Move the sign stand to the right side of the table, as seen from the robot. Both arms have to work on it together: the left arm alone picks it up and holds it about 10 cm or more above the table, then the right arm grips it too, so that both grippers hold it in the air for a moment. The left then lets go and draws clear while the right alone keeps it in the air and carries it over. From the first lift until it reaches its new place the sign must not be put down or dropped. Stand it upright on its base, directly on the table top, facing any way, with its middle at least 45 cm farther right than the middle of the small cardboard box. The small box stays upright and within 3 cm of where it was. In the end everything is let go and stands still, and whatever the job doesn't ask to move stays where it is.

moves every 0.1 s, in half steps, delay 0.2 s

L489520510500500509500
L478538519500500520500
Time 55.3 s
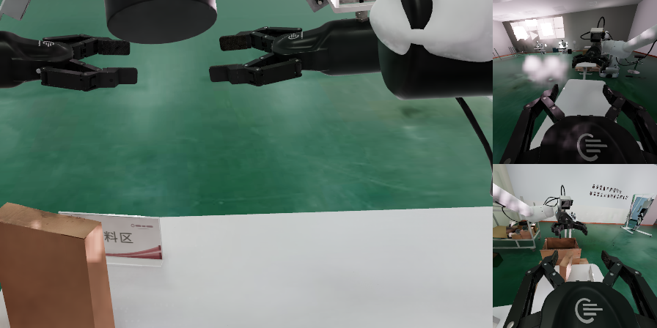C529 R487566439401513510509491599097e597567380 L467568440596509526525506403097e369568365

L462566536501500535496
L449584546501500544500
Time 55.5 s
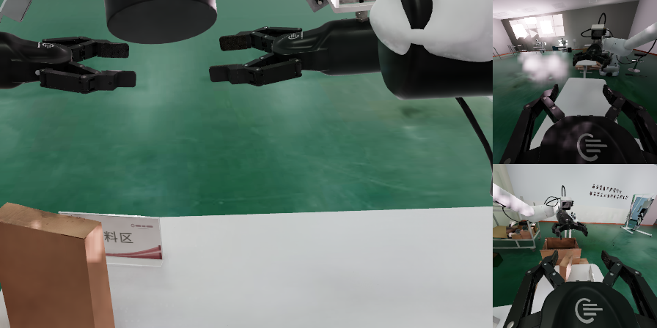C529 R487566439401513510509491599097e597567380 L465571441596513526525507403097e369567366

L439596553501500548492e498434552
L442600551501502550494e502434552
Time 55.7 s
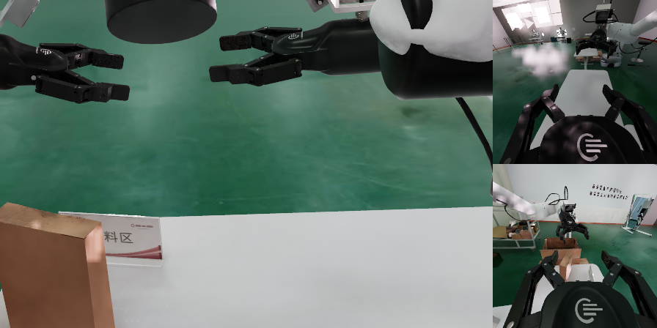C529 R487566439401513510509491599097e597567380 L461578445593526526524510403096e369563371

L438600556502500552492
L440598557502500552495
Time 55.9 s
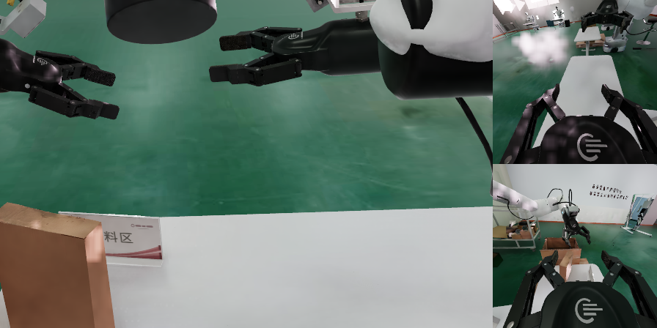C529 R487566439401513510509491599097e597567380 L455588450587542526522514403091e369557376

L442600556500502553492
L442600556500502553494
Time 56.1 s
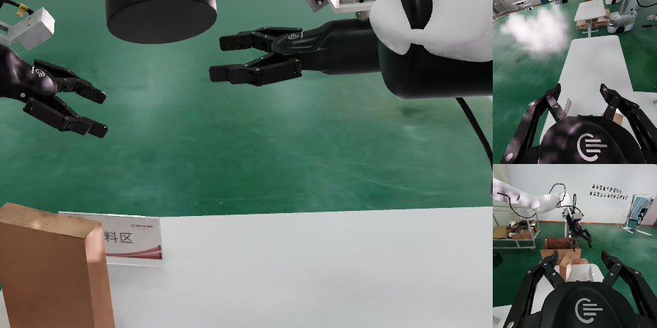C529 R487566439401513510509491599097e597567380 L448599456578557526519519404087e370551381

L443600558502502552492e529464548
L443600558502502552495e533468546
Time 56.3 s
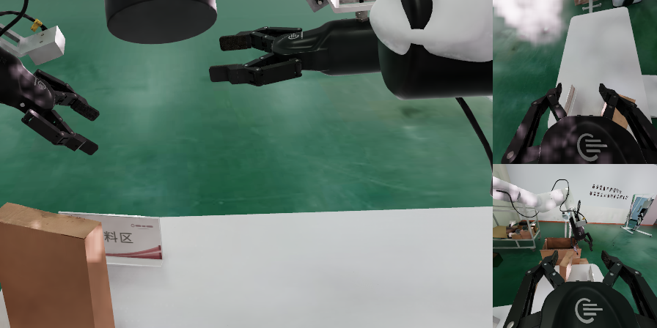C529 R487566439401513510509491599097e597567380 L440612463563574526514522404081e373547388

L441598558502502552492
L444598559502502552495
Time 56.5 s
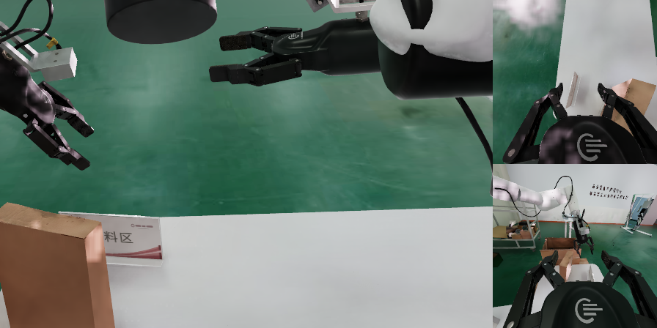C529 R487566439401513510509491599097e597567380 L435620467552581526511524404078e376545391

L448592553503502549492
L454582548502502546495
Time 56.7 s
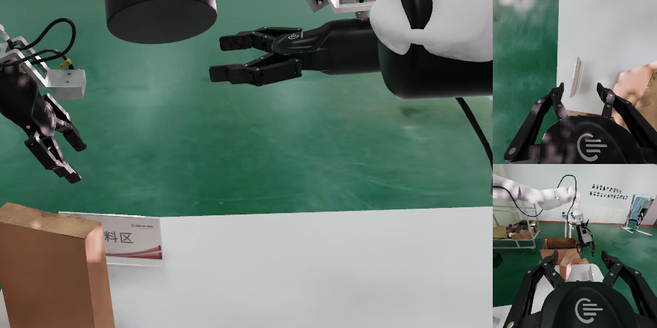C529 R487566439401513510509491599097e597567380 L428630472536589527506526404074e380543396

L467562538500504533492
L480548529500504524494
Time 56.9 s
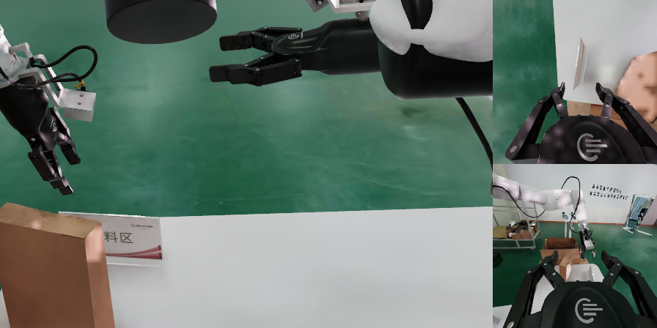C529 R487566439401513510509491599097e597567380 L422639478520594527502527404070e386544402

L492524515501502513500
L502510504
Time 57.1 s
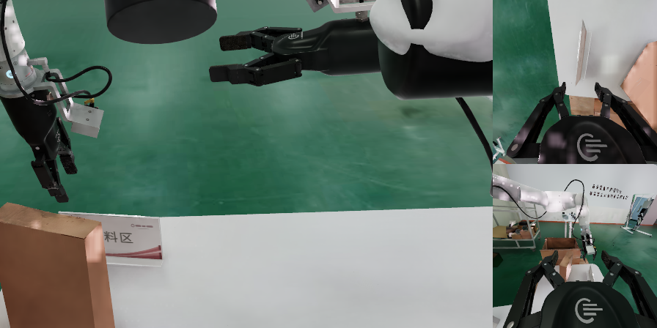C529 R487566439401513510509491599097e597567380 L418645481510596527498527404066e391545405

hold
hold
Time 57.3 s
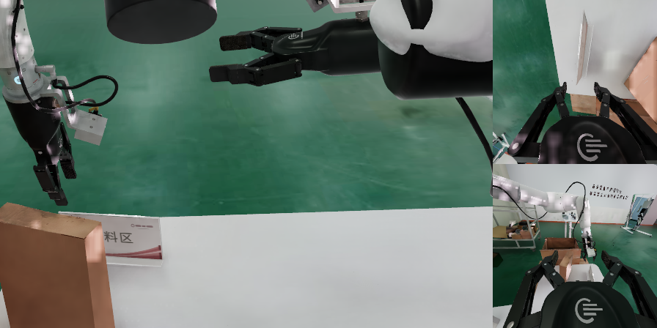C529 R487566439401513510509491599097e597567380 L418647482507596527497528404064e393546407

hold
hold
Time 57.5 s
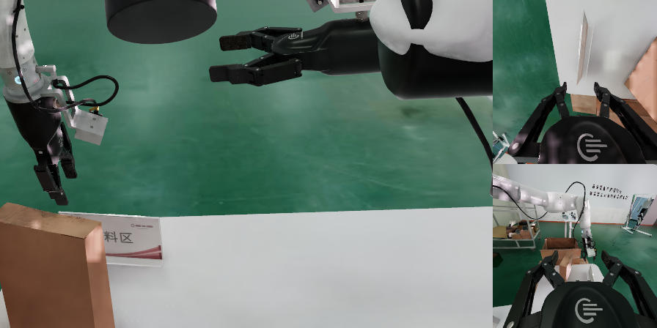C529 R487566439401513510509491599097e597567380 L418647482507596527496528404063e393546407

L501524506
L501550513
L505576515498500501495
L508584521500500500495
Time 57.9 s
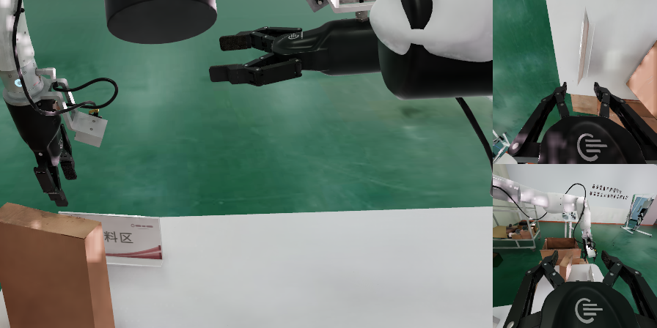C529 R487566439401513510509491599097e597567380 L417650483507596528497528404063e394547407

L509576520499500498491
L508566518499500498494
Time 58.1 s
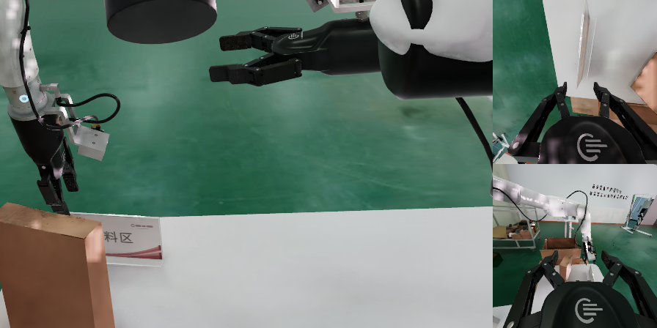C529 R487566439401513510509491599097e597567380 L417657485506596527497528404061e397551408

L514544516499500498491
L516532510499502498494
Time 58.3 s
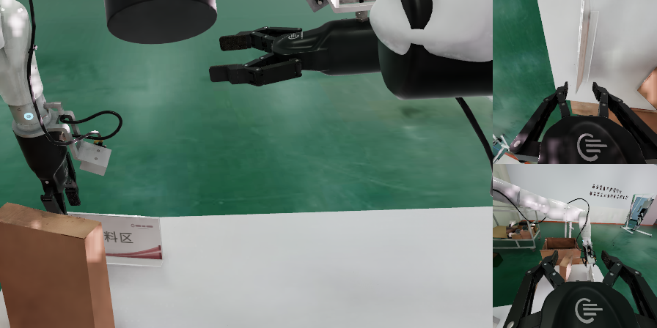C529 R487566439401513510509491599097e597567380 L416665487506596527496527404056e402554409

L512514507501500497460
L511506504501500497460
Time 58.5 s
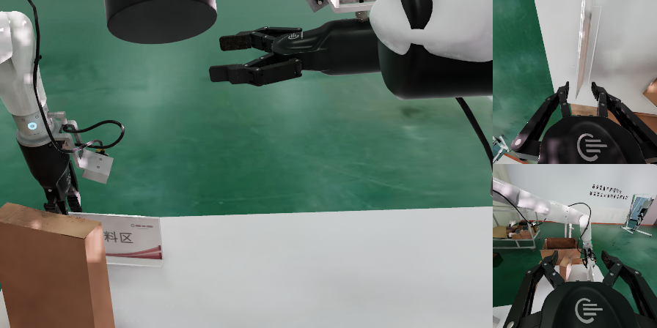C529 R487566439401513510509491599097e597567380 L417670488506596526496527404051e406556410

L508500503502500499461
L501500502500498500480
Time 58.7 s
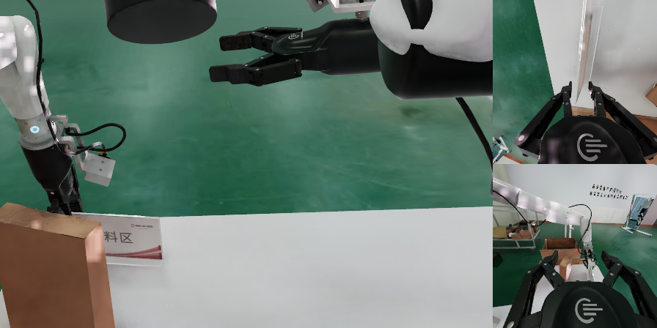C529 R487566439401513510509491599097e597567380 L418671488507596527496527404020e407557411

L500500500500500500504
L500500500500500500506
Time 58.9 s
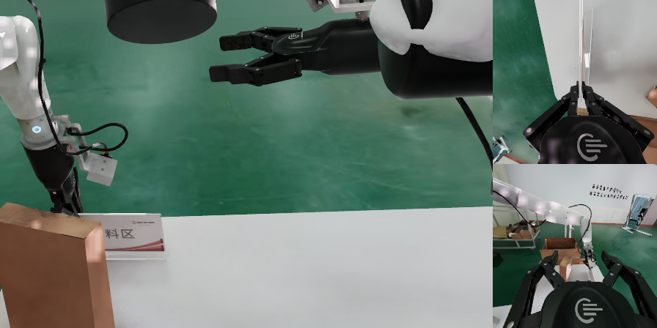C529 R487566439401513510509491599097e597567380 L418671489507596527496527404005e407557411

L502500499500500500505
hold
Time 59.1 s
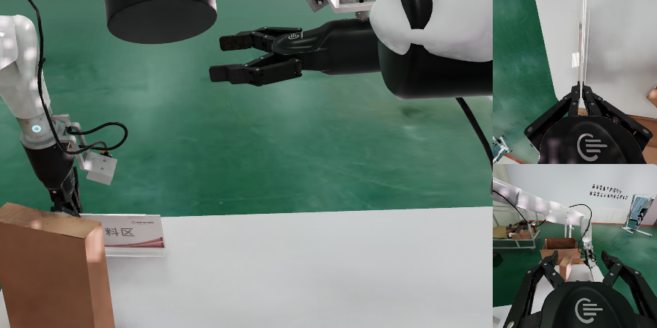C529 R487566439401513510509491599097e597567380 L418671489507596527496527404005e407557411

hold
hold
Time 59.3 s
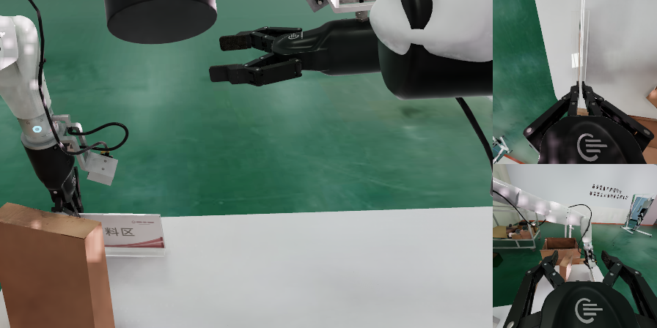C529 R487566439401513510509491599097e597567380 L419671489507596527496527404007e407557411

hold
L497500499500500500493
L497500499500500500493
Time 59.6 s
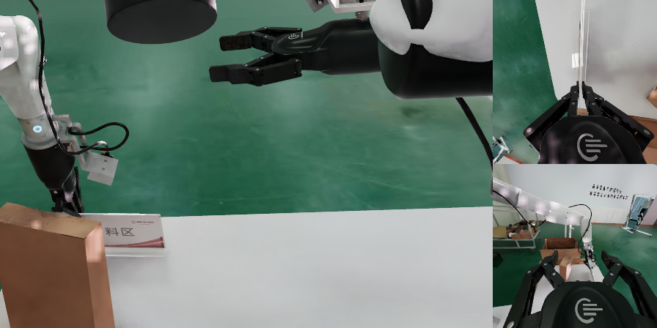C529 R487566439401513510509491599097e597567380 L419671489507596527496527404007e407557411

hold
hold
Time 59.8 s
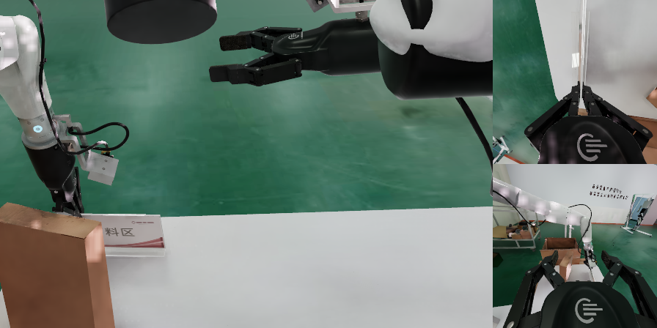C529 R487566439401513510509491599097e597567380 L419670489507596527496528404003e407557411

hold
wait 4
R508512503499500494500 L501480497
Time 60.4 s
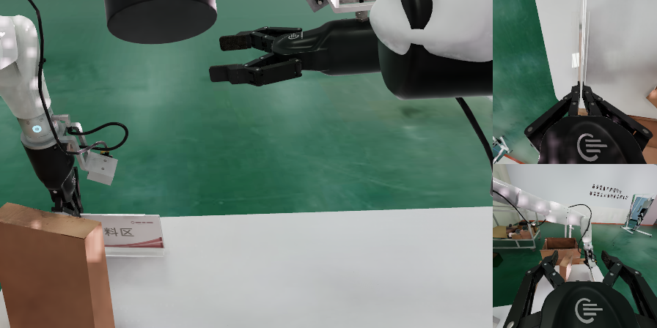C529 R487566439401513510509491599097e597567380 L419670489507596527496528404003e407557411

R515522508498500486500 L502458495
R529540515497498475495 L504422494
R537552518498498468495 L504398489
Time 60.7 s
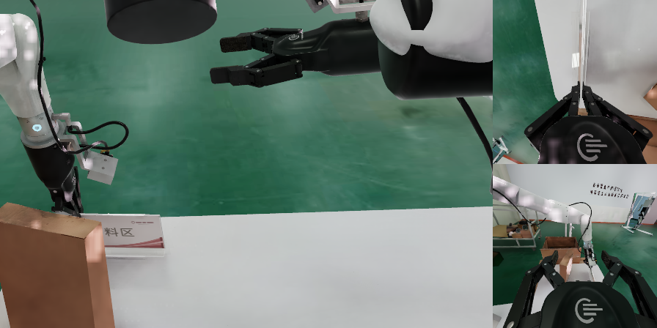C529 R488568439402516509508491599097e597566381 L419669488507596527496527404003e405556410

R542560520496498464490e513430532 L524392476496500497498
R545562521497498461493e509426533 L544396462493500494498
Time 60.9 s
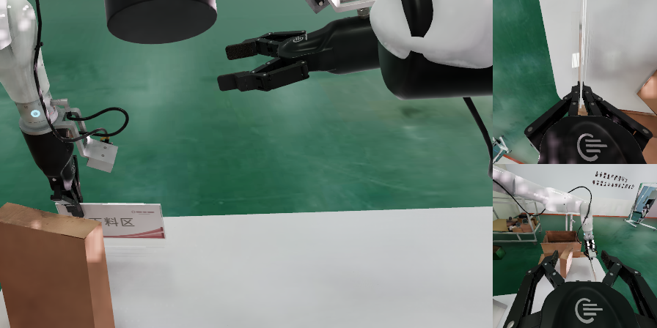C529 R491572441404525508507492599095e598562384 L420660487507596527496527404003e402552410

R547560524497500461490 L582422448489500492498
R546560523497498461493 L598444441489500490498
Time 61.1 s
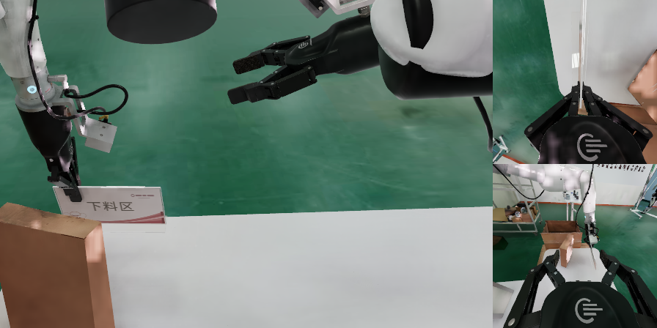C529 R495579442408537507504492600090e599555388 L422650483508597525497525403003e399547410

R543562522496496462489 L613468434486502489498
R542560520496496462493e480438542 L624474435487504486498
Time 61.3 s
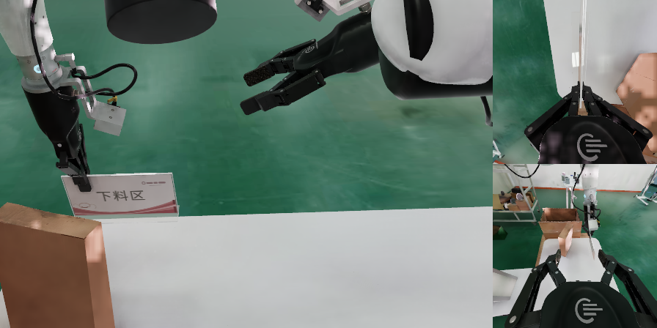C529 R500585445414550507503493600084e598549391 L430643478511597521499521402003e399543410

R542560520495498460490e479436536 L623480433487504486498e526474514
R543560522497498461493 L623480432485504487498e529470515
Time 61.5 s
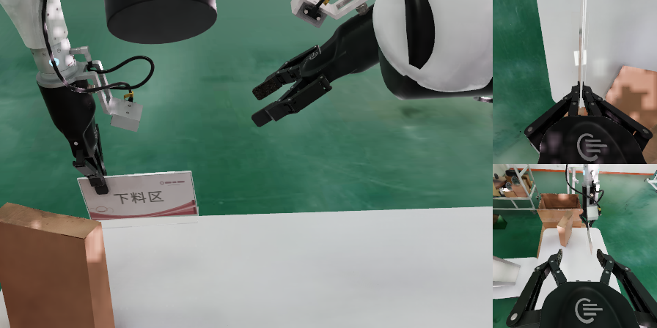C529 R504591447421561505501494600079e596544396 L440640471514598516501516401003e401541411

R539554522497498466490 L612480441488502488498
R536552516495498467493 L607482445488502488498
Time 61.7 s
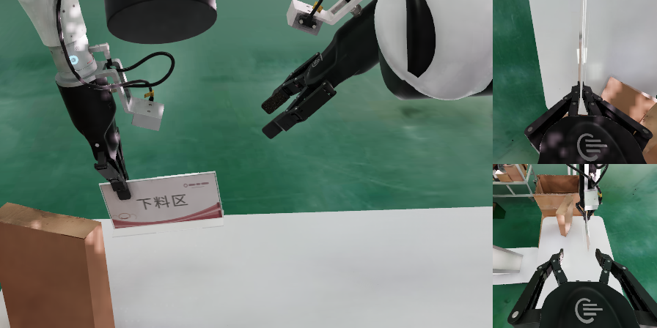C529 R509597449430571503500496600073e594538400 L451639464519598511501511401003e403540413

R526538514497498475490 L581486456489504492498
R519528511498498481493 L564488468492504493498e519478509
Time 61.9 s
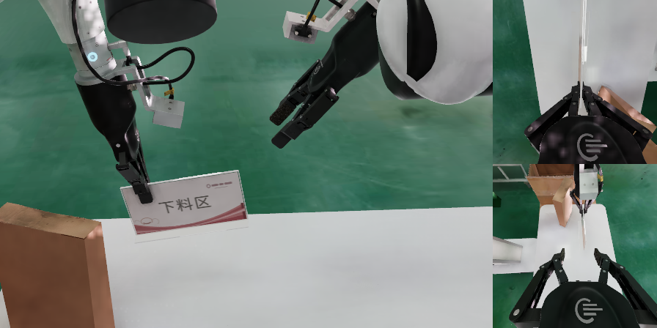C529 R513603451439579502499497600068e591534403 L461637458523597507502507400003e406538414

R511514506499500489495 L536492483e508478503
R503504501e502488499 L519494498
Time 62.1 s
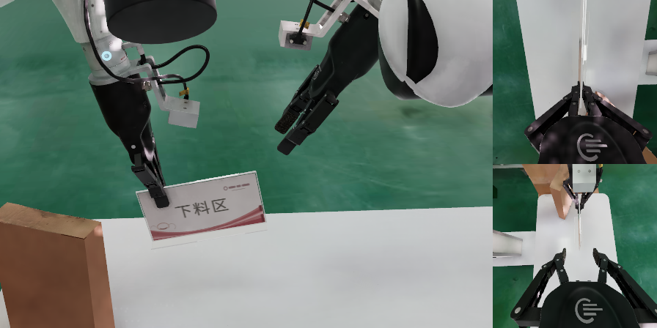C529 R515606452446584501498498600062e588531406 L468636454525597503501503400003e408537415

L512496501
L512496501
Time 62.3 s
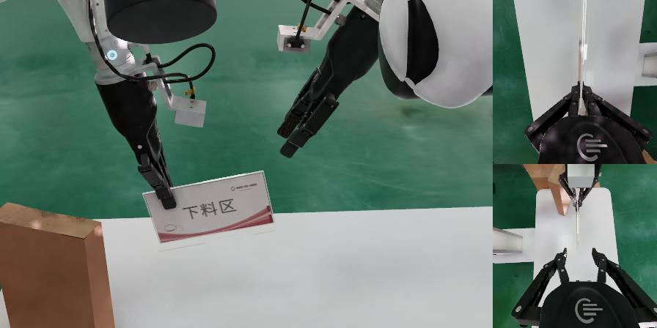C529 R516608452448586500498499600060e587529407 L470636452526596502501502400003e409536415

L511496499
L511496499
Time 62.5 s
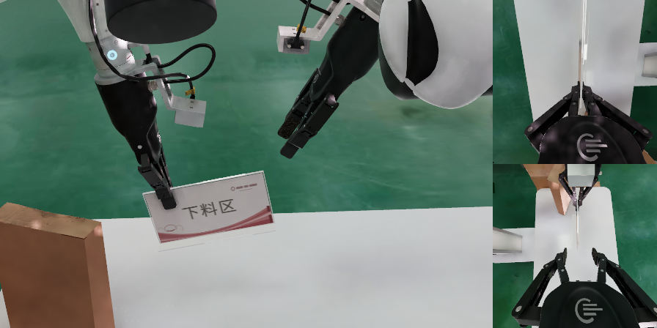C529 R516608452448586500498499600059e587529406 L470636453526596502501502400003e409535415

L507498501
L505498502
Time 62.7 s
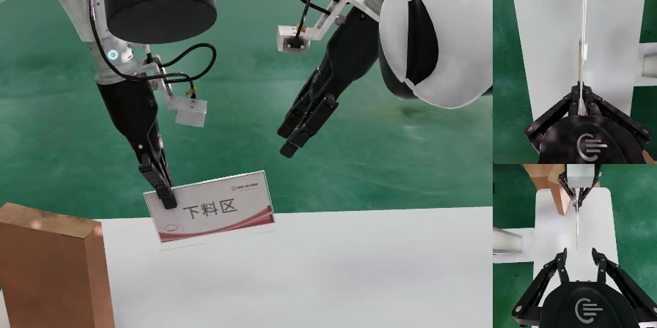C529 R516608452448586500498498600059e587529406 L471635452526596502501502400003e409535415

hold
hold
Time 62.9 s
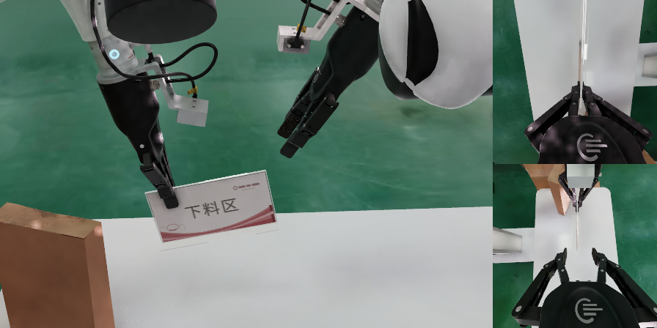C529 R516608452448586500498498600059e587529406 L471635453527596502501502400003e409535415

hold
hold
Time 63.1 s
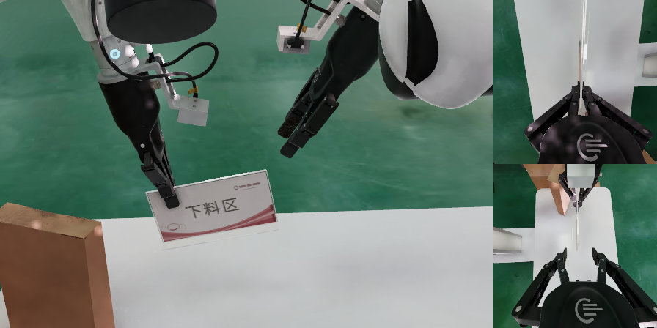C529 R516608453448586500498498600059e587529406 L471635453527596502500502400003e410535415

R487520500
R474542501
R462566498498500501493
R453574500498500501493
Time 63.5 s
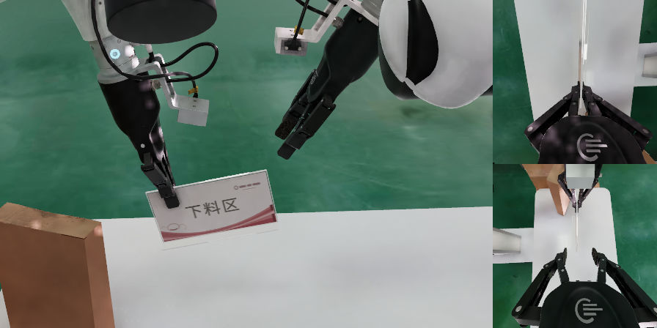C529 R513611453448585501498498600059e587531406 L471635453527596502500502400003e410535415

R457570498498500501488e490520507
R462560500500500500492e490512507
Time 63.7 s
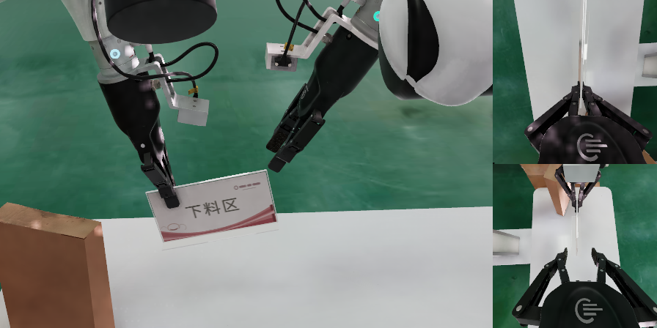C529 R509618453448585501498498600054e586534407 L471635453527596502500502400003e410535415

R471540500500500500488
R477528498498500501492
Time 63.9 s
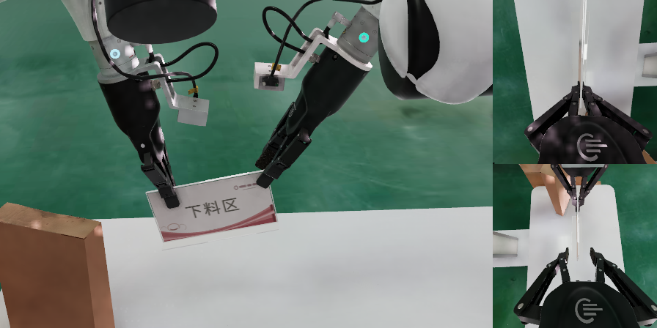C529 R506623453448585500498498600049e586536407 L471635453527596502500502400003e410535415

R491516500497500499460
R497508499499500498460
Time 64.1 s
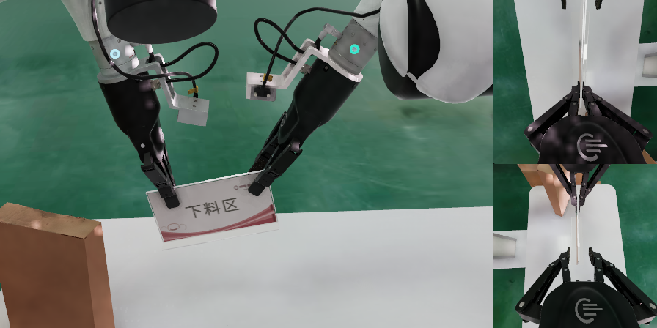C529 R504626453447585500498498600043e585537408 L471635453527596502500502400003e410535415

R500504500500500500471
R500502500500500500491
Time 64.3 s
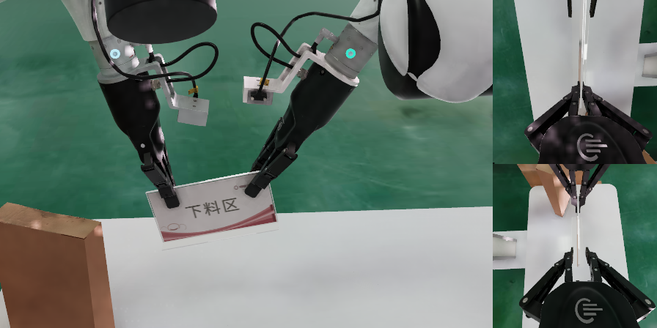C529 R503628453447585500498499600020e584538408 L471635453527596502500502400003e410535415

hold
hold
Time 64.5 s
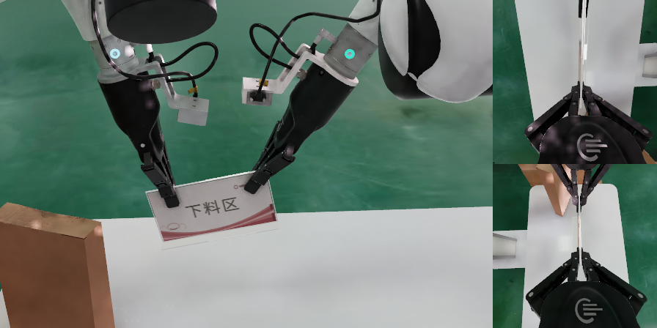C529 R503628453448585500497499600003e584538408 L471635453527596502501502400003e410535415

hold
hold
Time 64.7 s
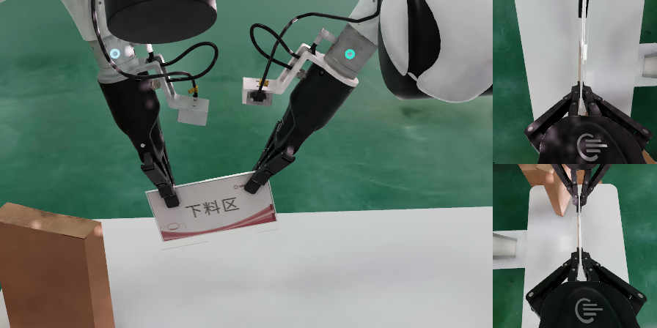C529 R503628453448585500498499600003e584538408 L471635453527596502501502400003e410535415

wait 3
L499500498500500500540
L499500498500500500540
L498500501500498500533
R496498495 L495502503500498500513
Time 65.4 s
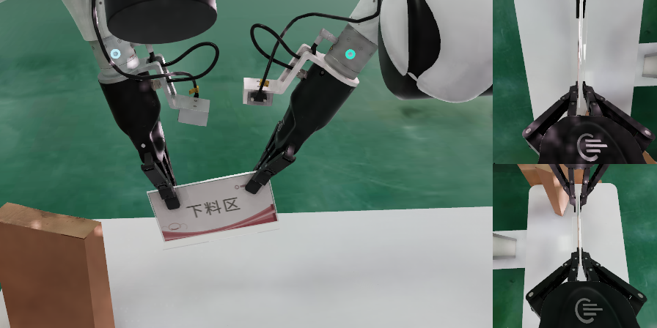C529 R503628453448585500498499600003e584538408 L472635452527596502500502400030e410535415

R496498495 L495502503
R498498496 L495502503
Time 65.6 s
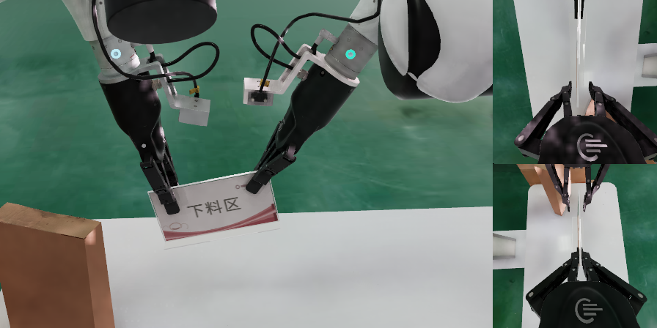C529 R503628453448585500498499600003e584538408 L472635452527596502500502400041e410535415

L495500504
Le496490500
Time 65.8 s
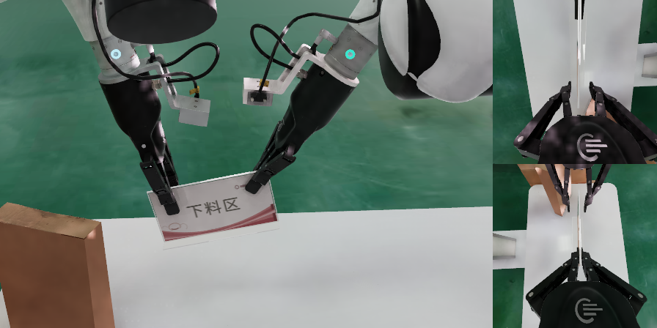C529 R503628453448585500498499600003e584538408 L472635452527596502500502400043e410535415

hold
hold
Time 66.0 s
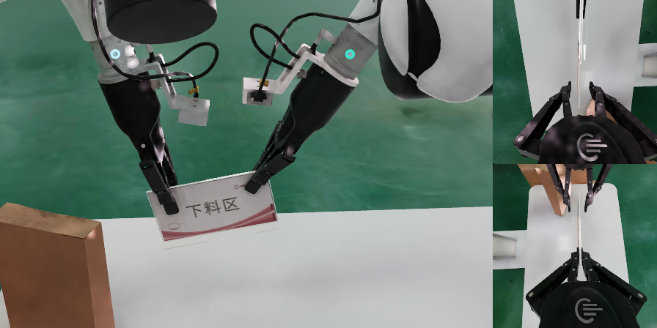C529 R503628453448585500498499600003e584538408 L472635452527596502500502400043e409535415

hold
R522504496501506502498 L495482498501500502540
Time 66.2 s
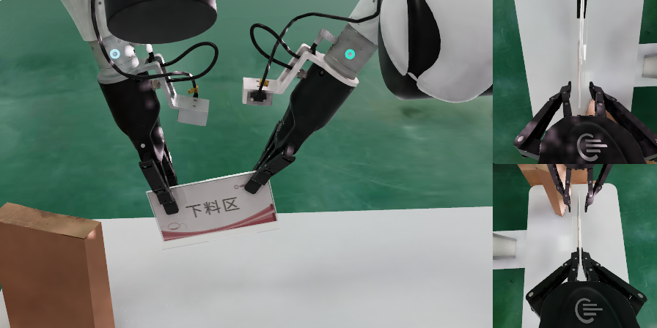C529 R503628453448585500498499600003e584538408 L472635453527596502501502400043e409534415

R543508493502514504498 L490466498501500502540
R581516489501524506498 L485438501500500500540
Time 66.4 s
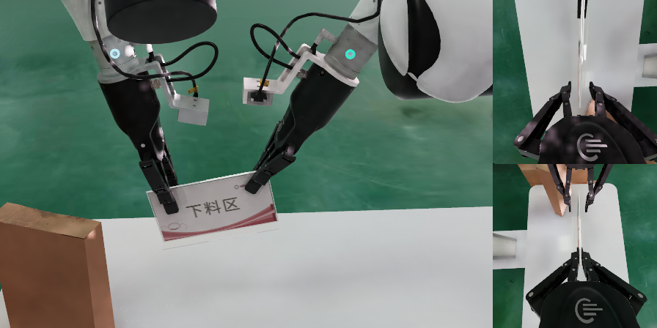C529 R503628453447585500498499600003e586538407 L471635453527596502501502400048e409534415

R601516488502530508498 L482420500499500498525
R619522486502536508498 L480412500502500499513e492424488
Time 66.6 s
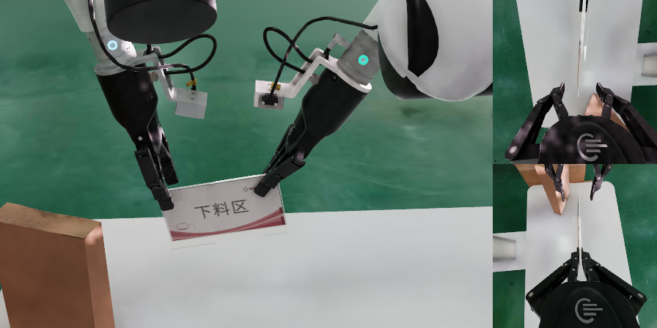C529 R510629451445584505506498600003e593539400 L470629452526596502500502400084e409530415

R620520483504536509498 L481418498500500500505e495422485
R626520481504538509498 L485436501
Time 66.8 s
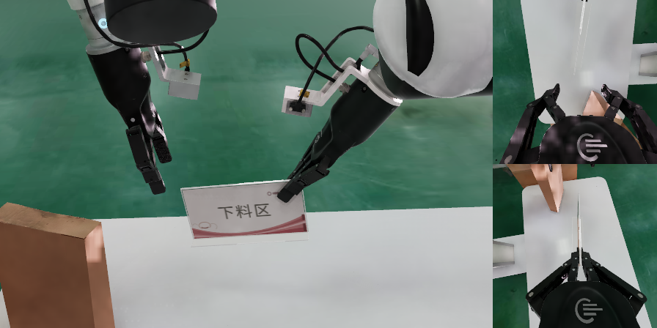C529 R522631450444582512518498598003e601540389 L468620452527596502500502400096e408524414

R626520481502538510498 L489454501
R624520482502540510498 L496478497
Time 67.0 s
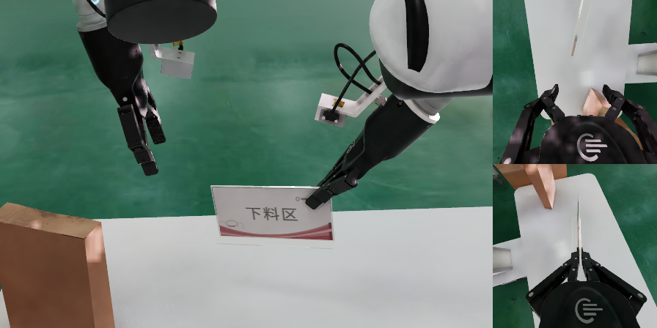C529 R531633448443580518527497596003e606540379 L466614453527596502500502400097e407519413

R624522482502542510498 L504492498e504472494
R623536480502540510498 L507500497e504474494
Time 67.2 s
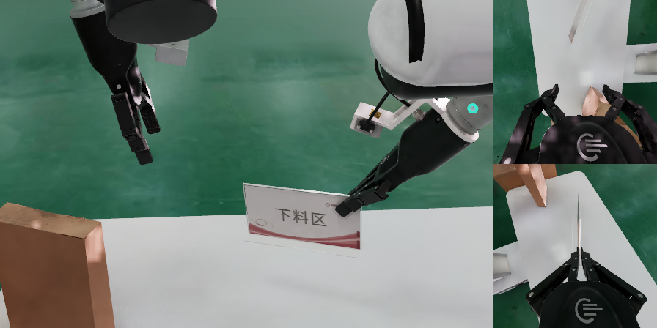C529 R543635446443578526538497592003e611538368 L465611453527596502501502400097e407516412

R620548479502540508498 L507498501
R600572482499536507498 L506498499
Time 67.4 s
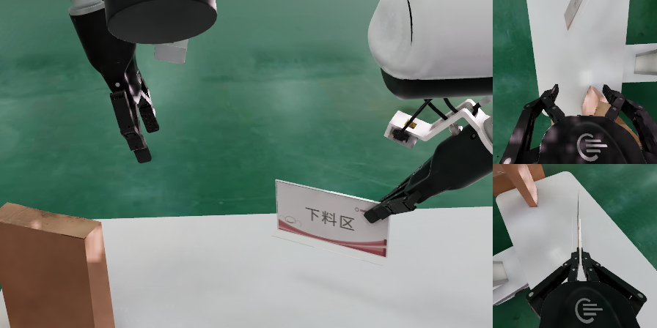C529 R555637444444575535550497587003e613535359 L465610452527596502501502400097e408514412

R581590484499530507498 L506500499
R543600489500518504498
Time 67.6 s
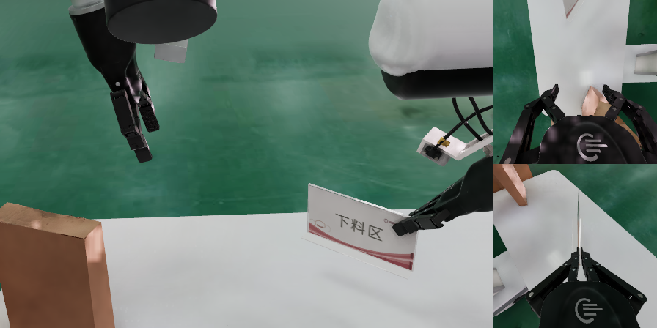C529 R566643442447573543560497580003e613533356 L465610453527596502501502400097e408513411

R512596492498510505498 Le502480495
R492578497 Le501478493
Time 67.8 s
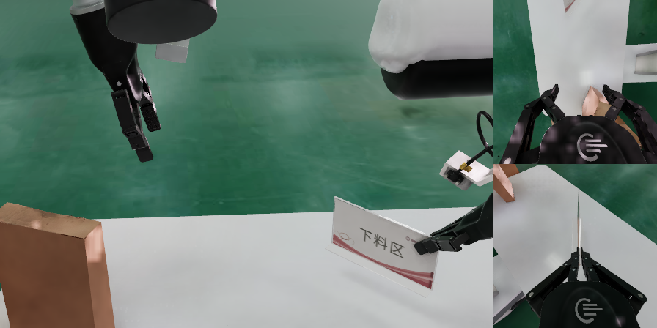C529 R574652441451573548567496575003e613536357 L465610452527596502501502400097e408512411

R491564495
R490544498
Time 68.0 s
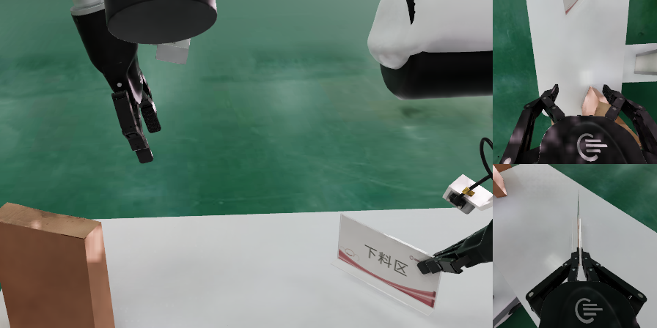C529 R576661441451572549569497573003e612543360 L465610452527596502501502400097e408511411

R491534500
R492520502e496522495
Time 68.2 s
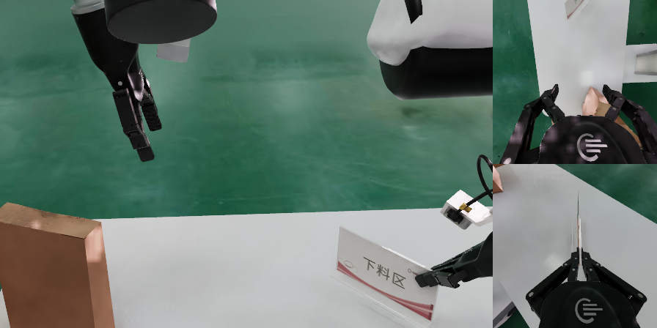C529 R575667440451572549569498572003e611548362 L466610453527596502501502400097e408510411

R493514499e497514493
R496508495 Le499486494
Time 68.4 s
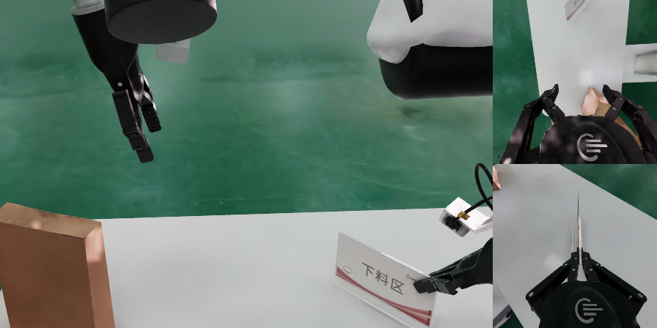C529 R575670440451572549569498572003e610551362 L465610452527596502501502400097e408510411

R496506495 Le500486496
R496506495
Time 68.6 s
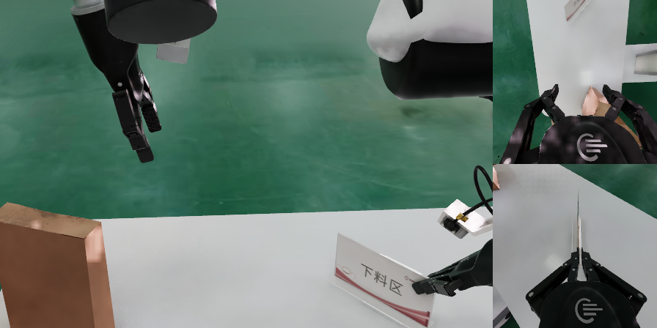C529 R575670441451572549569498572003e610553362 L465610452527596502500502400097e409510411

R496506495
R496506495
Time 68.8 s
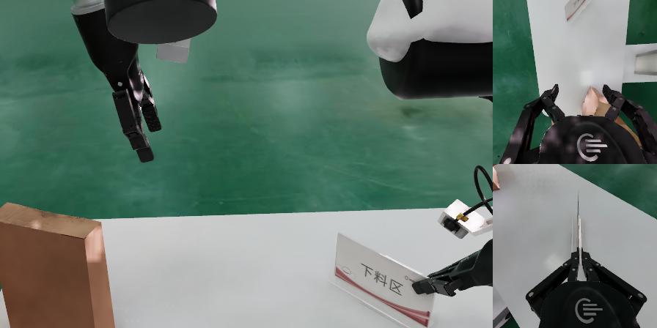C529 R575670441451572549569498572003e610553362 L466610452527596502501502400097e409509410

R496506495
R496504495
R496504495
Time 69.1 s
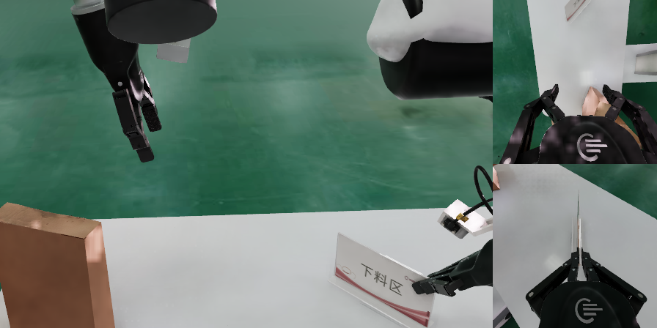C529 R575670441451572549569498572003e610553362 L465610452527596502501502400097e409509410

R497506495
R497504495499500498540
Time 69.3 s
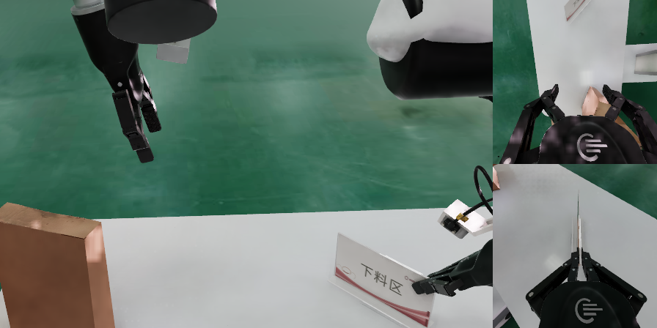C529 R575670441451572549569498572003e610553362 L465610452527596502501502400097e409509410

R497504495499500498540
R501500497500500500540
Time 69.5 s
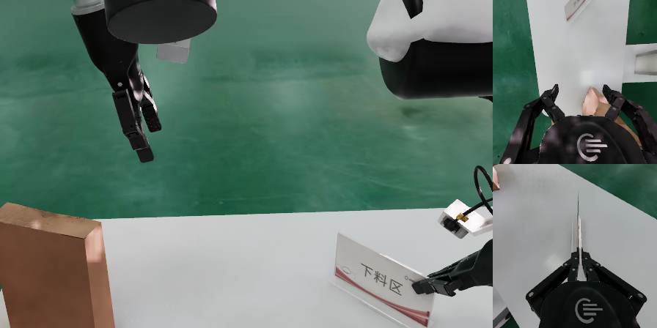C529 R574671440451572549569498572010e610553362 L465610452527596502501502400097e409509410

R507498501502500499540
R507482492500500500540
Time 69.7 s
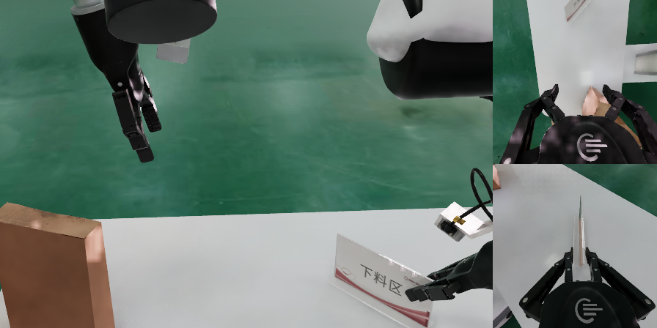C529 R574671440451572548569498572036e610553361 L465610452527596502501502400097e409509410

R514466482500500500540
R535442470500500500528
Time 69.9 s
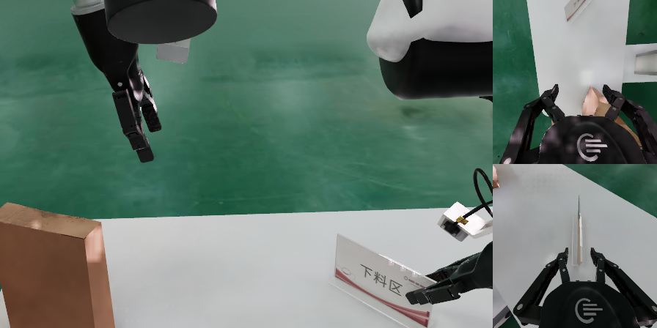C529 R574671440451572549569498573061e610552361 L465610452527596502501502400097e409509410

R543428460500500500515
R546422461502502499506
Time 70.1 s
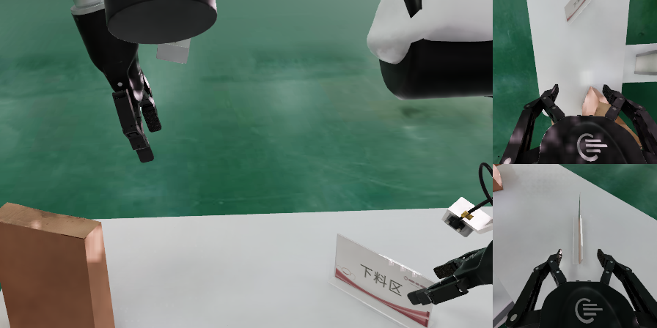C529 R576667437451572548569498573087e611548360 L465610452527596502501502400097e409509410

R542426463
R532440470
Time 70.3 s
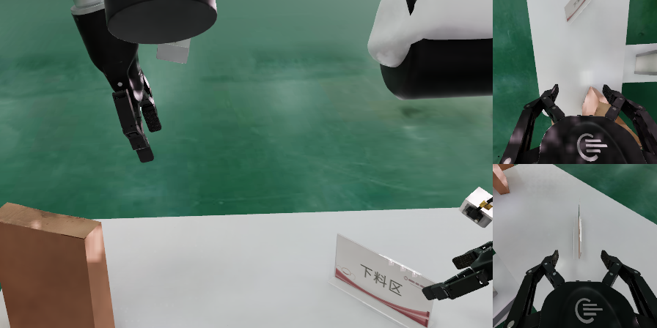C529 R580659433451572549569498573096e613542357 L465610452527596502501502400097e409509410

R525456477
R511478486
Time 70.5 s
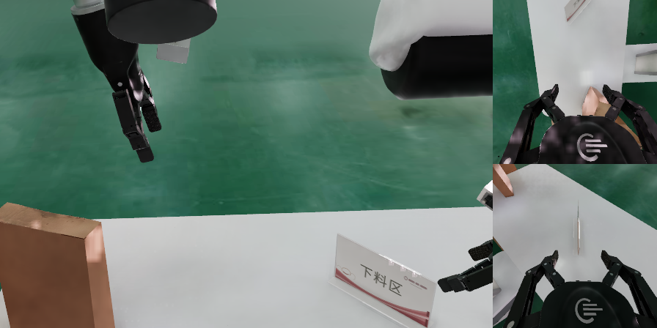C529 R584652430451572549569498572097e613536355 L465610452527596502501502400097e409509410

R505492496
hold
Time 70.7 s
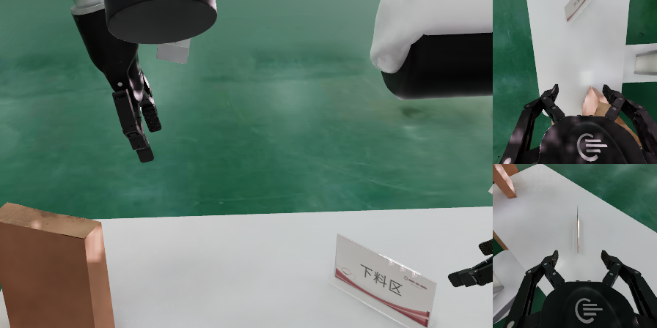C529 R586649428451572549569498572097e614533354 L465610452527596502501502400097e409509410

hold
hold
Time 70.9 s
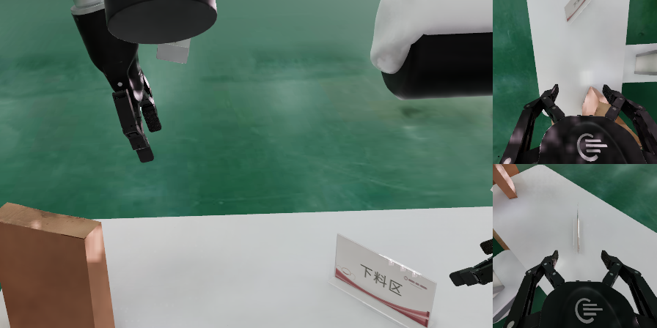C529 R586648428451572549569498572097e614533354 L465610452527596502501502400097e409509410

hold
hold
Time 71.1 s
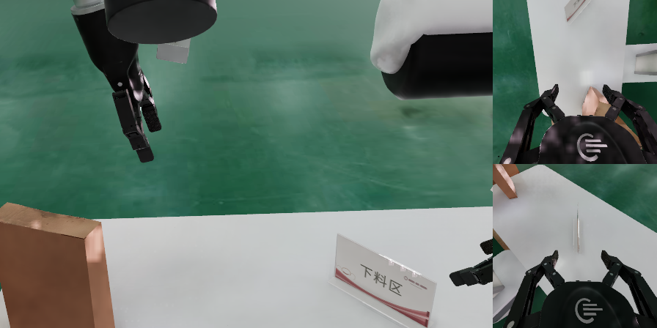C529 R586648428451572549569498572097e614533354 L465610452527596502501502400097e409509410

hold
hold
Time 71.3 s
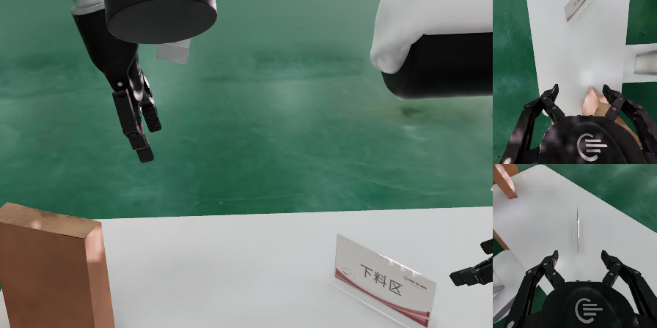C529 R586648428451572549569498572097e614532354 L465610452527596502501502400097e409509410

hold
hold
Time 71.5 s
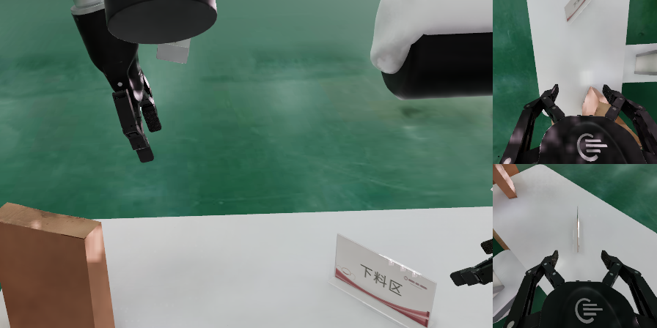C529 R586648428451572549569498572097e614532354 L465610452527596502501502400097e409509410

hold
hold
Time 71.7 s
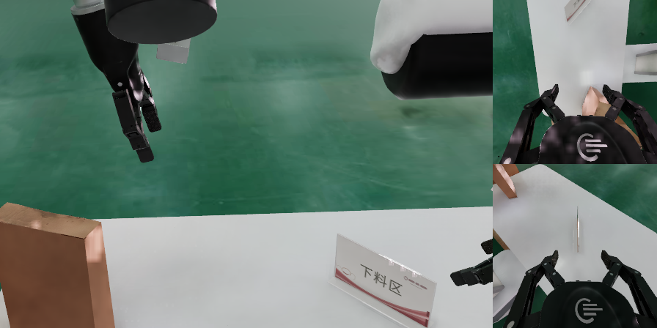C529 R586648428451572549569498572097e614532354 L465610452527596502501502400097e409509410

hold
hold
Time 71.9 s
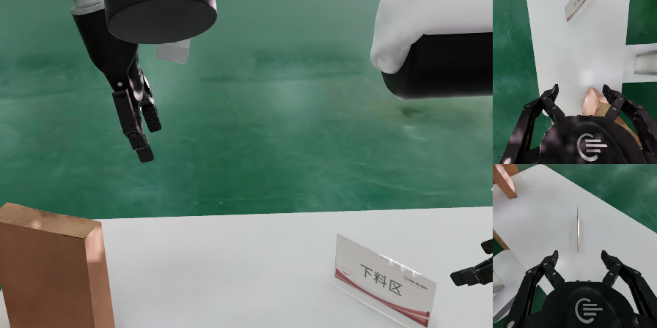C529 R586648428451572549569498572097e614532354 L465610452527596502501502400097e409509410

done
